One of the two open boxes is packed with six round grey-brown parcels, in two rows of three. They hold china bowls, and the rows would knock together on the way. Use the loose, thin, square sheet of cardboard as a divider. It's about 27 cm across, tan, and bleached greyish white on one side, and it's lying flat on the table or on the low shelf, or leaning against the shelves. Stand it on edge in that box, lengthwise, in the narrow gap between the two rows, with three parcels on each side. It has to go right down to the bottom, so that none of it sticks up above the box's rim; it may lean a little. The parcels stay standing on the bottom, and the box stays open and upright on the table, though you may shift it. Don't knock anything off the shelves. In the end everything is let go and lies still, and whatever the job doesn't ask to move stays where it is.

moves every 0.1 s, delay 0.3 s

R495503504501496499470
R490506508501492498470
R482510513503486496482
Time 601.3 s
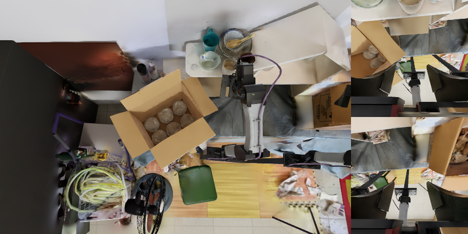C577 R706725315504590543600500491087 L568724327505588547600498492087

R475511517505480493500
R471512519507477492500
R471510519510476491500
R472509520512476490500
R472509521513476489500
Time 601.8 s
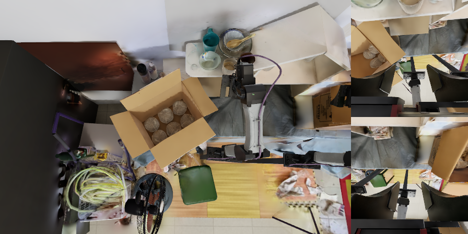C577 R699731318499591542600499504058 L568724327505588547600498492087

R471510524514476489500
R471512525514476490500
R470513526514476490500
R470512527515476490500
R480503522514483492500
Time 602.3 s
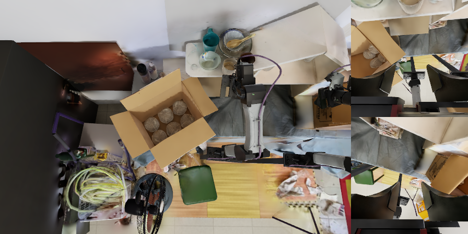C577 R686740324493588547593489535058 L568724327505588547600498492087

R479504521515483493500
R477505522515482493500
R479504517513485494500
R476505519514483493500
R474508521515482493500
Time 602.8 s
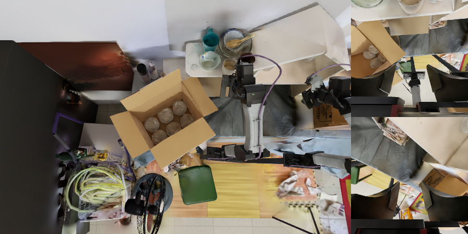C577 R675749330487585552580478556058 L568724327505588547600498492087

R479505517513485494500
R476506516514484494500
R473508518516482493500
R467514516517479492500
R464514516518478492500
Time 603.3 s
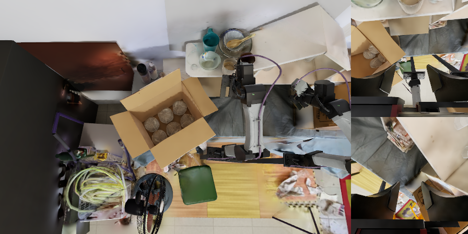C577 R665756333481581556565468569058 L568724327505588547600498492087

R465511517520478493500
R465510517522478493500
R466509516522478494500
R466508516523479494500
R466504516523479495500
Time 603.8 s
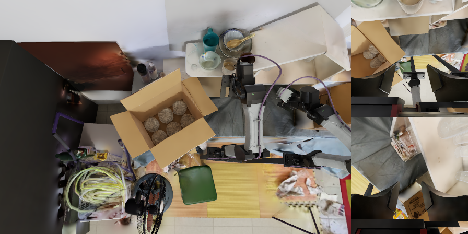C577 R654765334472575560542454578058 L568724327505588547600498492087

R465503514524479495500
R465501513525479496500
R465500513525479496500
R464500513525479497500
R462499514526478498500
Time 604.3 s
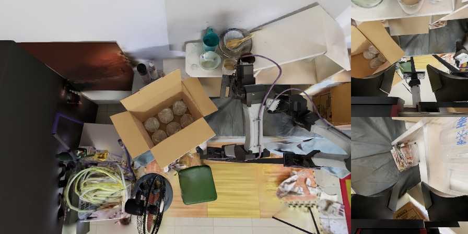C577 R643774335461566564517436575058 L568724327505588547600498492087

R460502513526477498500
R458503512526477498500
R456505511526477499500
R455505510527477500500
R455507510528478502500
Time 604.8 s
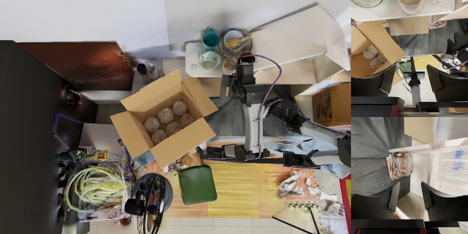C577 R633783338450556566495422562058 L568724327505588547600498492087

R455507510528479503500
R463497508524483504500
R461491512525486508500
R456486518527487512500
R454487522524490513500
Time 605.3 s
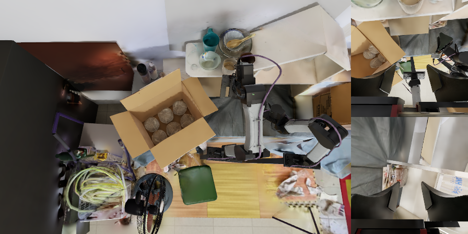C577 R622798340438547563477412542058 L568724327505588547600498492087

R458485521521492513500
R463474521518495513500
R467473519516496512500
R473480514512497509500
R480486507508497507500
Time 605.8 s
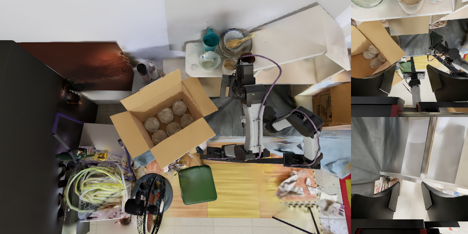C577 R610804346429531563480405523058 L568724327505588547600498492087

R484490505507497505500
R485490505506498505500
R484491507506498505500
R484491506506498505500
R485492505506498505500
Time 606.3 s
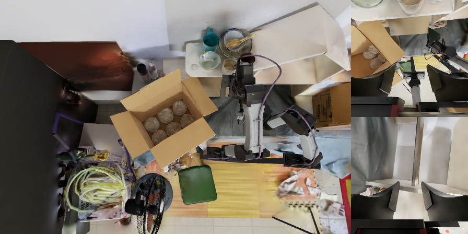C577 R604801351426520565486402515058 L568724327505588547600498492087

R485493505505498505500
R486492504505498505500
R488491503505498504500
R491491501504498504500
R492492500504499503500
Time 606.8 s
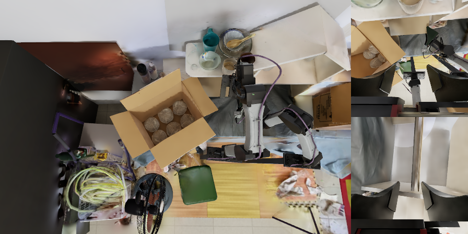C577 R600801354426517565488401512058 L568724327505588547600498492087

R492493499504499503500
R492493499504498503500
R494493499503499503500
R497494500502499502500
R498496501
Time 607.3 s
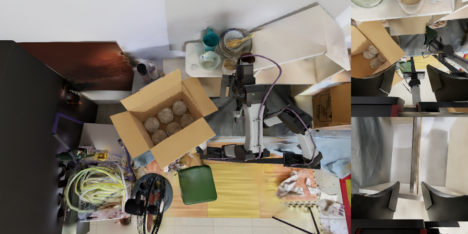C577 R599800354425515564489401510058 L568724327505588547600498492087

R499498501
hold
hold
R500502499
R500502499
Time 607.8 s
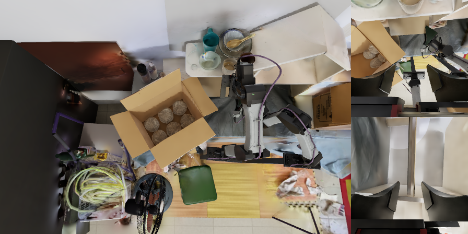C577 R598798355424511564492401508058 L568724327505588547600498492087

R500502499
R500502500
R501502500
R501502500
R501502500
R501500500500501500460
R501498500500501500460
R501494500500501500460
R501493500499501499481
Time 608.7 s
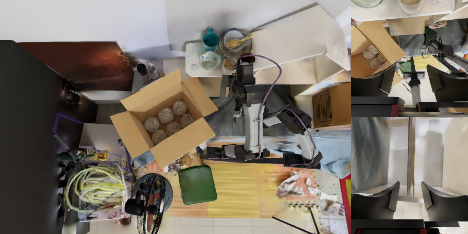C577 R597798354424511564492401508050 L568724327505588547600498492087

R502493499498501498492
R502494499495501497500
R502489499495501497500
R502484499495501497500
R502481499496500497499
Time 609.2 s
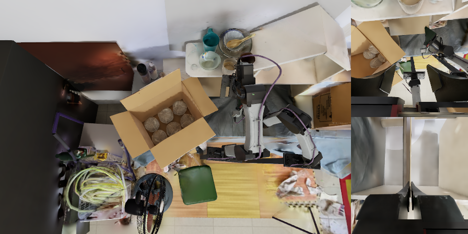C577 R597795355424507564494400503002 L568724327505588547600498492087

R501479499497500497499
R500478499500499494499
R499478499502498492499
R498476499504497490499
R497474499505496488499
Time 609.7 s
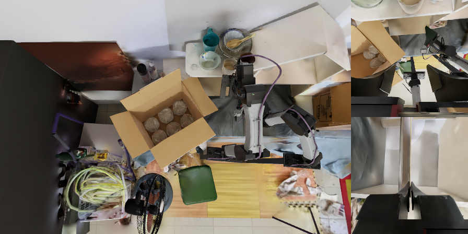C577 R597791355424511564491401506002 L568724327505588547600498492087

R496469500505496486499
R495465500505496484499
R493460497504498482499
R490457495503499480499
R493460486502498481499
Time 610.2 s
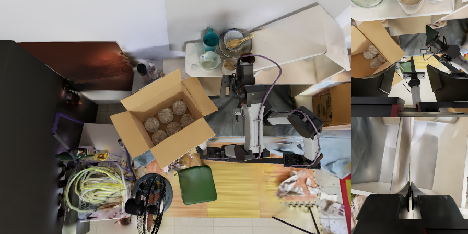C577 R596786355424518563480402503002 L568724327505588547600498492087

R498464478502497483499
R506473473501495487499
R513480472501493490499
R518485471501492493499
R518488470501490495499
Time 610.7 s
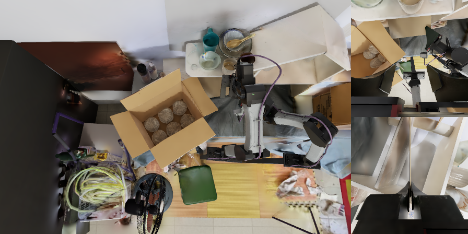C577 R593774351426532559461408501002 L568724327505588547600498492087

R517489468500489496499
R516490466499488497499
R517490466499488498499
R517490465498488498499
R517490464498488499499
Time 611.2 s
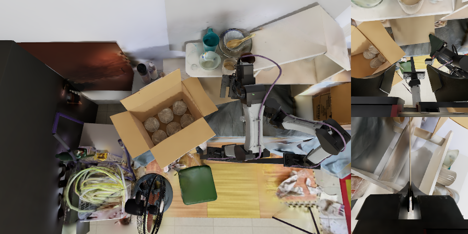C577 R598771341423536552456410497002 L568724327505588547600498492087

R516489463497488499499
R516489462497489498499
R515488461496490498499
R516488460496491497499
R515489462495492497499
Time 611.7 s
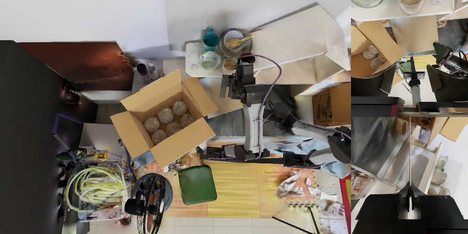C577 R603769330418539542455411495002 L568724327505588547600498492087

R512491470496494497499
R510492474496495497499
R508490477497496497499
R507487477498496498499
R505485479499496499499
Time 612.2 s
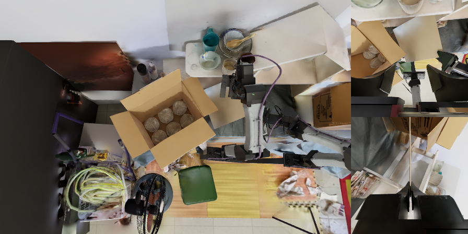C577 R609766319417544533452412499002 L568724327505588547600498492087

R505486483500496500499
R504486484499497499499
R503485485499497498499
R503482485499497498499
R501479489500498499499
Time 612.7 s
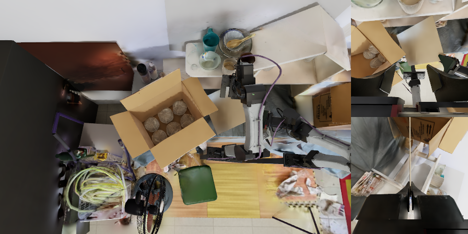C577 R611766313419550529448415503002 L568724327505588547600498492087

R499475495502499502499
R497473499504499503499
R498474501505499504499
R497473501505499505499
R497472501506499505499
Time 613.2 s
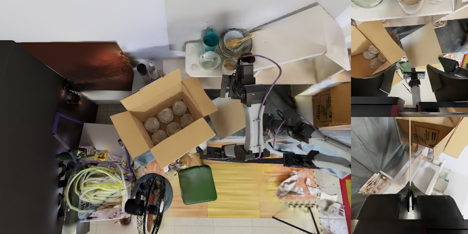C577 R613769309422557523443418507002 L568724327505588547600498492087

R496475502506499505499
R497483502504499503499
R498494500
hold
R500502499
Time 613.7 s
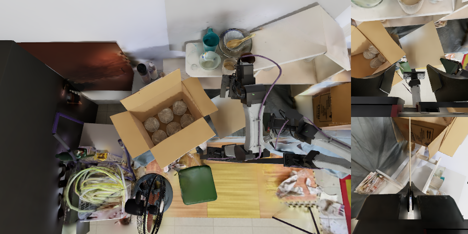C577 R612763309420554525445416504002 L568724327505588547600498492087

hold
hold
hold
hold
hold
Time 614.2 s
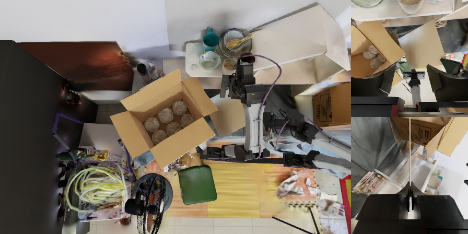C577 R612762309419553525446416503002 L568724327505588547600498492087

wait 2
R495493504495499498499 L502500498500496498500
R490485509492498496499 L505499495500493497500
R489475516487498494499 L509499491499486494500
R491475519484499492499 L512498487499481491500
R500485517479500490499 L514496483500478490500
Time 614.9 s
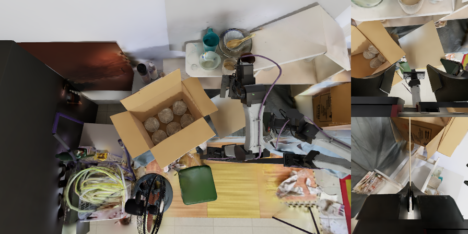C577 R611760310420554524445417504002 L568724327505588547600498493087

R506496514474500488499 L514493479501475489500
R510506507470499488499 L514492478501474489500
R511510501467499489499 L514492479501473488500
R512511491466500491499 L513494479500472488500
R513510484465501492499 L513496479499472488500
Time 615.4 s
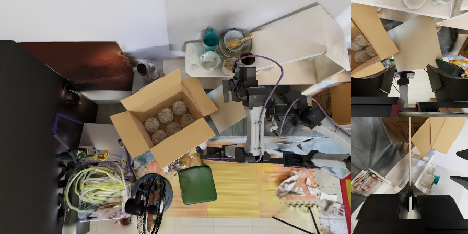C577 R605743320421560515442420514002 L573724324505588547598487514087

R516508473465503493499 L512496478499472488500
R518506467464507493499 L511496477499472487500
R521506460466511492499 L509496477499472487500
R522505457468513492499 L509497477498472487500
R525501458472517491499 L508498478498473487500
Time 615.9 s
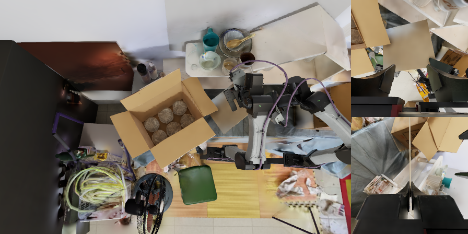C577 R607738321425566498438430535002 L578722319503587550587473542087

R528492459477520492499 L507499479498473487500
R529488466483523492499 L505499480498472488500
R530492476486526491499 L505499481499472488500
R529499491488527491499 L504499482499472487500
R526504502490527490499 L502500482499472487500
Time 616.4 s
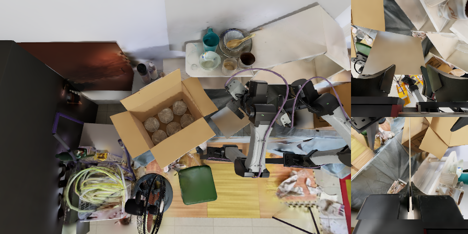C577 R613734311427568493443444560002 L582720314502586551564460565087

R522504510493526491499 L500500484499473487500
R519499514496525493499 L500501486499473487500
R512491517499524496499 L499502488499473487500
R507487520501523498499 L499503490499473487500
R497489521502522499499 L498504492499474487500
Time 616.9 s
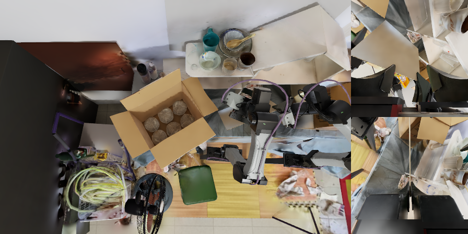C577 R620729310431572509458451576002 L585720310500585552535451580087

R488492523502521500499 L497504495500474487500
R480500522501517500499 L496504498500477489500
R476506521500515501499 L497503501501479490500
R484507518499512500499 L497506506501484493500
R492504515500510500499 L497510509502489495500
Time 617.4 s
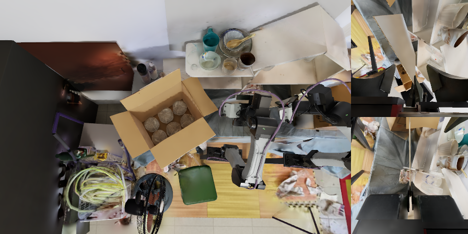C577 R619723314435572524474449582002 L585721308499586551502449586087

R497501514501508501499 L496514512503493498500
R498500512501507501499 L497514514504495499500
R498501511501506500499 L497507511505497499500
R498502511501506500499 L497505512506497499500
R498502510501505500499 L497504511506497500500
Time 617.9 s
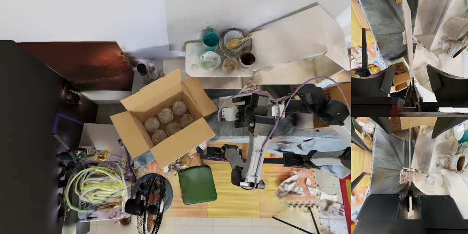C577 R615724316437572528479450584002 L585727310498588547487453587087

R498502507 L498506510505498500500
R499501503 L497502507504498500500
L497501506504498500500
L497501506504498500500
L497504506503498500500
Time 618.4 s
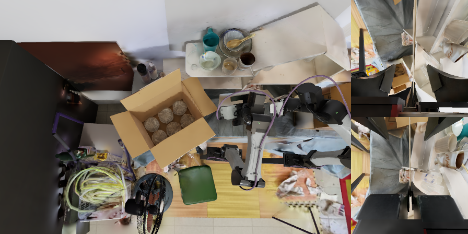C577 R614724318438572532484449584002 L585732313498588548485452586087

L497504506503498500500
L497504506504498500500
L497502505504499500500
L497499504504499500500
L497496502504499500500
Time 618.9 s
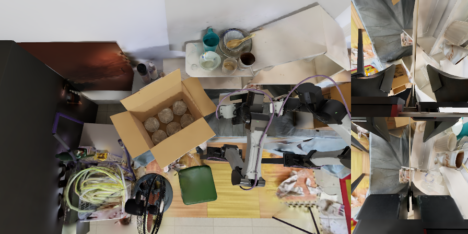C577 R614724319438572532484449584002 L585735315498587549485451586087

L498496501503499500500
L498496500
L498497500
L498497500
L499498499
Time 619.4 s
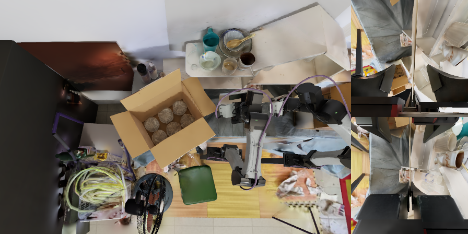C577 R614724319438572532484449584002 L585736317498587549484451586087

hold
hold
hold
hold
hold
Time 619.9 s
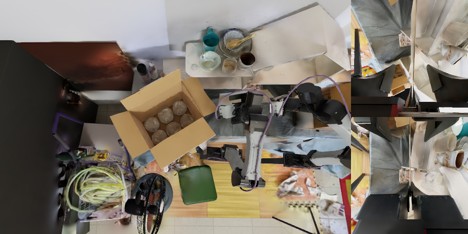C577 R614724319438572532484449584002 L585735316498586551484449584087

L499502503500500500460
L499503506500500500460
L499504507500500500460
L499504507500500500460
L499505507499500500460
L499504506499501500478
L500504504
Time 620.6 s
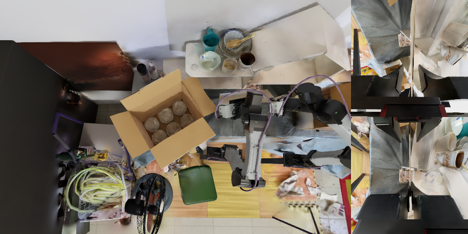C577 R614724319438572532484449584002 L585735317497585552483448584031

L500504504
L500504504
L500504504
L500504504
L500503503
L499502502
R499499499 L499501501
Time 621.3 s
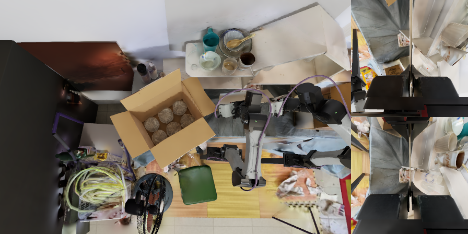C577 R614725319439572532484449584002 L584736318498585552483448584002

R499499498
R499499498
R499499498
R499499498
R499499498
R499499499
R499499499
R499499499
R499499498500499501540
R499499499500499501540
R502500500500500500540
R506504500500502497530 L503495498
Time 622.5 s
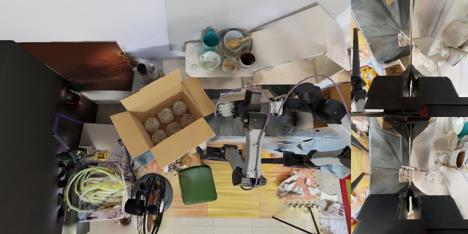C577 R614725319439572532484449584007 L585736319498586552484449584002

R507506501500502496524 L504494498502500497498
R507506501499502496511 L504494498502500497498
R507506501499502496500 L504494498502500497498
R507506501499502496500 L504495499502500498498
R507506501499502496500 L503496499
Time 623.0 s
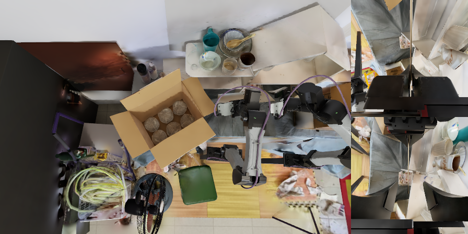C577 R612723318435569531484448584069 L583738319496587550485450585002

R518500500499503497500 L503497500
R529493500499503497500 L502498501
R540488502498506499500 L502498501
R547485504498509500500 L501498501
R541487503498508501500
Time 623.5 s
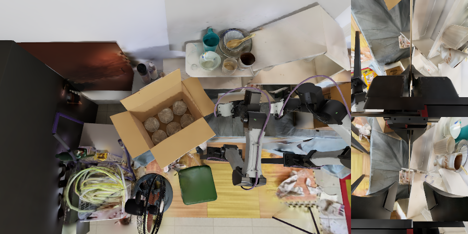C577 R614724318437571531484449584069 L583737319496586551485449585002

R538491502497509501500 L499491496502501499498
R537494503495510502500 L497483491503501499498
R534496503495510502500 L497478488504502499498
R534496503495511503500 L492469483506503501498
R533496502494512504500 L488466478506504503498
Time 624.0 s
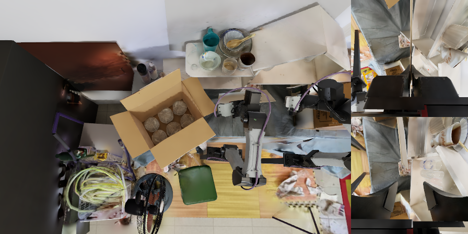C577 R632719322443572540496449586069 L584736319497586551484449584002

R534496502494513505500 L485465476506504504498
R535497502494515506500 L482468474506504507498
R536498502494517507500 L480472473505504509498
R530499500494515507500 L482479476503505509498
R532502500493516507500 L481483475502504510498
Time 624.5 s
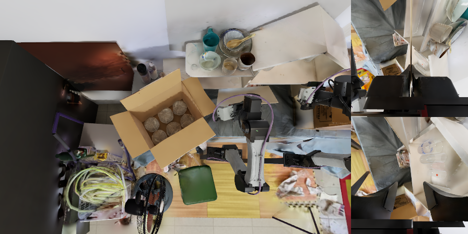C577 R648717326451573548512451586069 L579723314496579561482440578002

R533504500493517507500 L479486474501503512498
R527505499493515507500 L484491477500503510498
R513504497494509506500 L482488479500500510498
R501505495495503505500 L480485481501498509498
R497506496496501504500 L472480486503493507498
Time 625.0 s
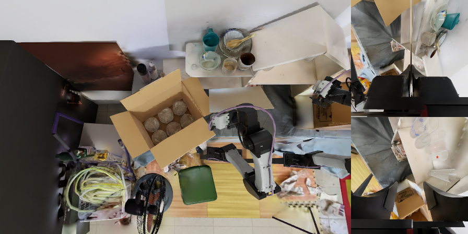C577 R664715328460572557534454582069 L568713305484574565484433572002

R497505497496501504500 L470477490505492506498
R497505497496501504500 L483486497503498503498
R497505497496500504500 L480489502502498501498
R497505497497500503500 L475490503502496499498
R498504498498500502500 L477490503502495500498
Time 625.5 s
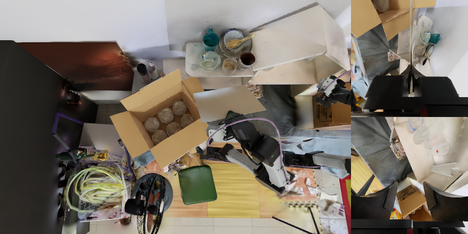C577 R667715328462572558539456581069 L556705297464568565479427565002

R498504499 L472491501501494500498
R499503499 L469492500501493500498
L471492499501493500498
L467495497499492499498
L464495496499490499498
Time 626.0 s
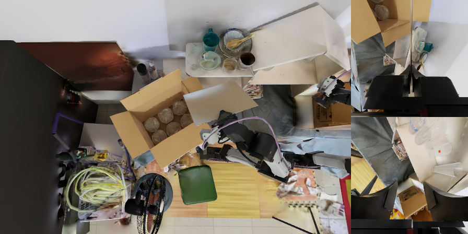C577 R666716327460572556541459581069 L546701296458567561471426561002

L470495495499491500498
L467498492499489498498
L461499488498485497498
L467498489499487498498
L465504488497486496498
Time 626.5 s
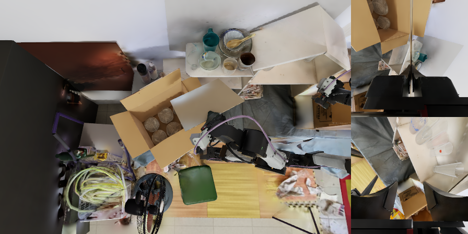C577 R666717327460573556541460582069 L533700295451568554461427556002

L462508486497484495498
L468506488497486496498
L466514489495486494498
L464518491494486493498
L468515492494489495498
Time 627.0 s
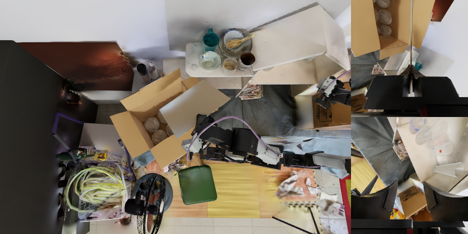C577 R666717327460573556541460582069 L521700291446572544448430550002

L467522495492490494498
L466525497491491494498
L472520497492492496498
L470526501490494495498
L470530503489495495498
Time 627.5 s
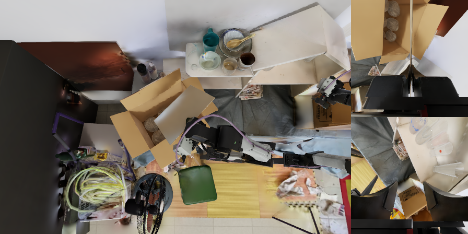C577 R666717327460573556541460582069 L511707288448580531435440546002

L468537506486497494498
L467542507485498493498
L470544508484500493498
L474545508483501494498
L477545509483504494498
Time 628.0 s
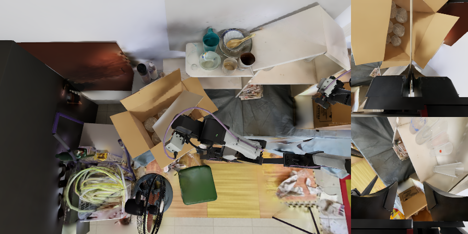C577 R666717327460573556541460582069 L503716290455587520428451550002

L479545509483505494498
L481545509483508495498
L483545509482510495498
L486544510481513496498
L487542509481514496498
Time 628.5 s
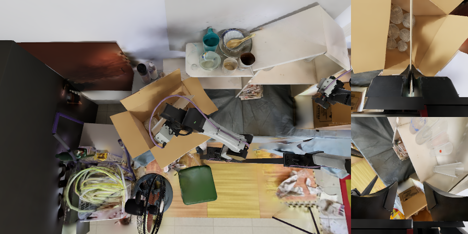C577 R666717327460573556541460582069 L496730296463592508427466560002

L491534504484511497498
L492530501485510497498
L494527499486510497498
L495528499486510497498
L495527500487510497498
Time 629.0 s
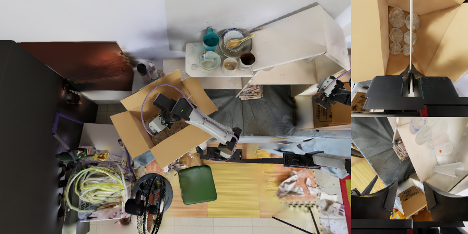C577 R666717327460573556541460582069 L492741303467594499435478572002

L496522497489508498498
L497521496489507497498
L498522495489507497498
L498524496488507496498
L498524497488508497498
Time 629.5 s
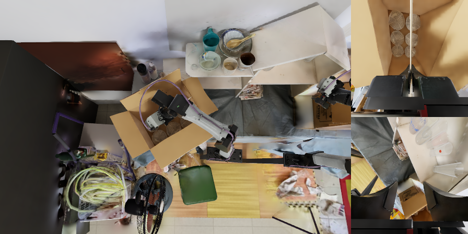C577 R666717327460572556541459582069 L490746305467594496441482579002

L499523497488507497498
L499520495489506497498
L500518493490504497498
L500517491491503497498
L500516491491503497498
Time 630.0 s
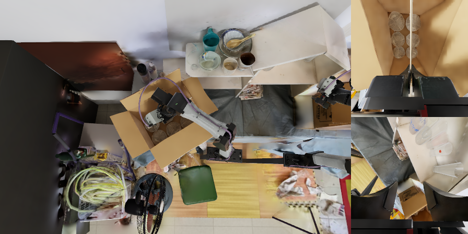C577 R666717327460572556541459582069 L489748307467594494446486583002

L500516491491503497498
L501516491491503497498
L501515492492502497498
L502510494494502497498
L501504497497501499498
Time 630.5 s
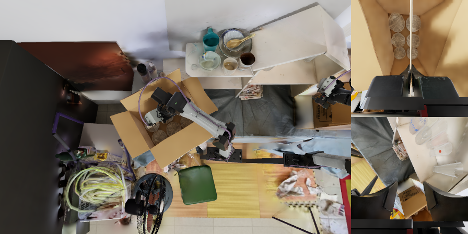C577 R666717327460572556541459582069 L489750307467594492447488584002

L502500498
L502499498
L503499499
L503499499
L502499499
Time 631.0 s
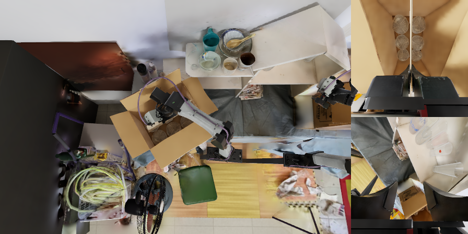C577 R666717327460572556541459582069 L489753305468594488448494585002

L502498499
L501498500
L501498500
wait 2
L500505502500500499498
L500512504499500498498
L499519506
L498525508498499498498
L495530509498499498498
L491533510
L490536510498498500498
L490536509
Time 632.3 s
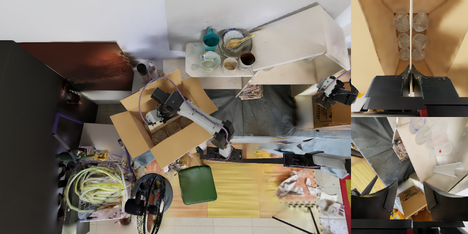C577 R666717327460572556541459582069 L491757305472595485450498586002

L490538508
L492540507499497501498
L491540506
L492538505
L493534503
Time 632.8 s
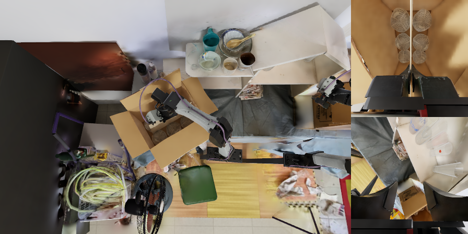C577 R666717327460572556541459582069 L490769308473595483450501586002

L494525503
L494521503
L494518503
L495519503
L495518503
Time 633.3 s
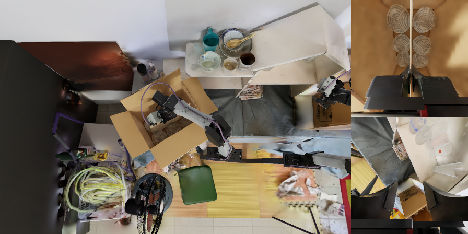C577 R666717327460572556541459582069 L490780308473595483448501586002

L495518503
L496518502
L496518502
L496517502
L495514502
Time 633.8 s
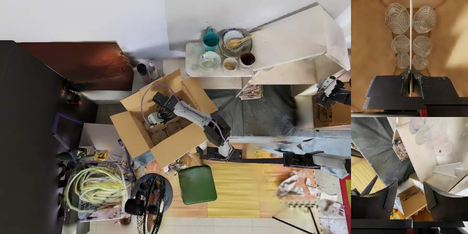C577 R666717327460572556541459582069 L490784308473595483448501586002

L495511502
L496509501
L497508501
L497508501
L498507500
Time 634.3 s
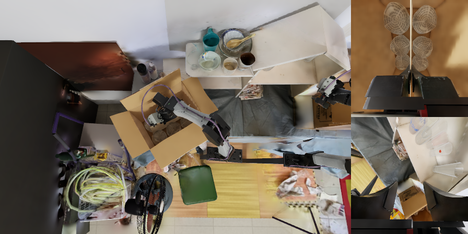C577 R666717327460572556541459582069 L490786309473595483448501586002

L498505500
L498504500
L498504500
L498504500
L498504500
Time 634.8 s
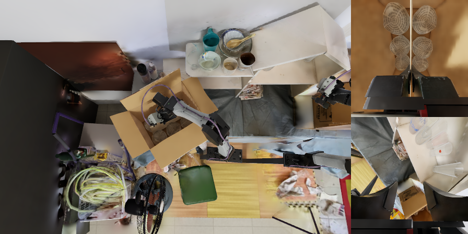C577 R666717327460572556541459582069 L489787309472595482449501586002

L499503501
L499503500
L499503500
L499503500
L499502500
L499502500
L499502500
L499502500
L499502500
L499502500
L499502500500500500533
L499502500500500500533
L500500499500500499524
L502494498
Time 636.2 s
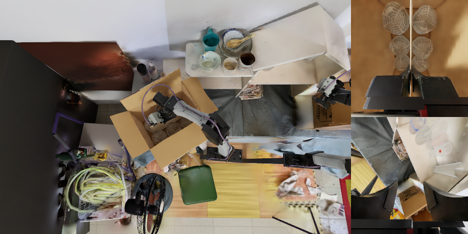C577 R666717327460572556541459582069 L489788310472594482448501586006

L503492498
L503492499
L503492499
L504481499
L505470500
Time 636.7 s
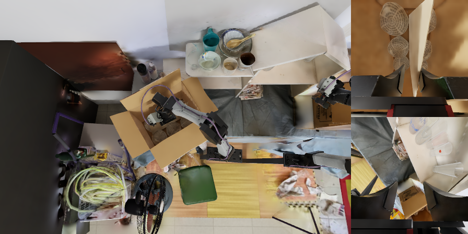C577 R666717327460572556541459582069 L488790310472594482448501585034

L505458501
L503449503
L507443502503501503500
L511441499504501502500
L516435496505500503500
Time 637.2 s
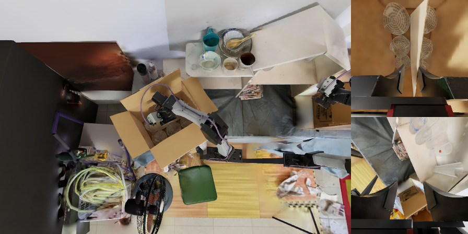C577 R666717327460572556541459582069 L488785310473594481448502585034

L518428496507500503500
L521424496509501504500
L522423496510501504500
L520447497507501501500
L515470498504501499500
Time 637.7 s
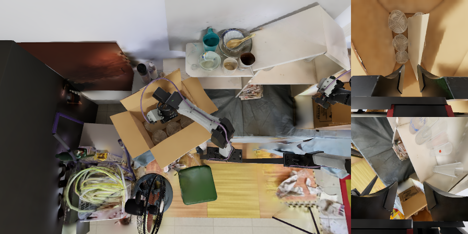C577 R666717327460572556541459582069 L490764309467594487448494585034

L512491498501500497500
L508496500501500497500
L505496502
L504495503
L502495503
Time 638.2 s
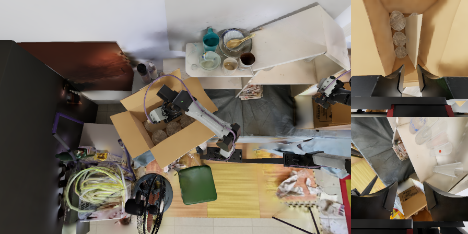C577 R666717327460572556541459582069 L494748308464593492449488585034

L501495503
L500497502
L500498501
hold
hold
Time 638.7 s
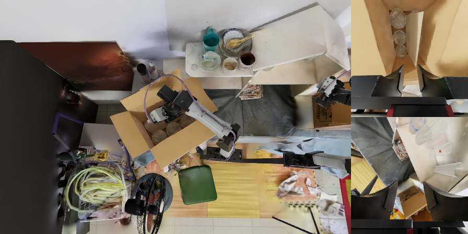C577 R666717327460572556541459582069 L495747308466594493449487585034

hold
hold
hold
hold
hold
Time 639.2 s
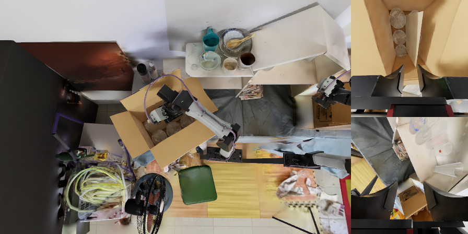C577 R666717327460572556541459582069 L495747308466594493449487585034

hold
hold
hold
hold
hold
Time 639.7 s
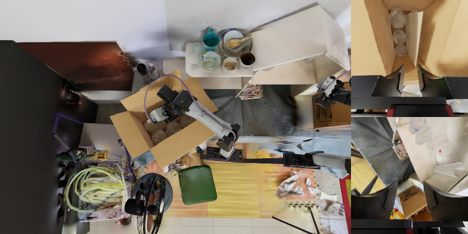C577 R666717327460572556541459582069 L495747308466594493449487585034

done
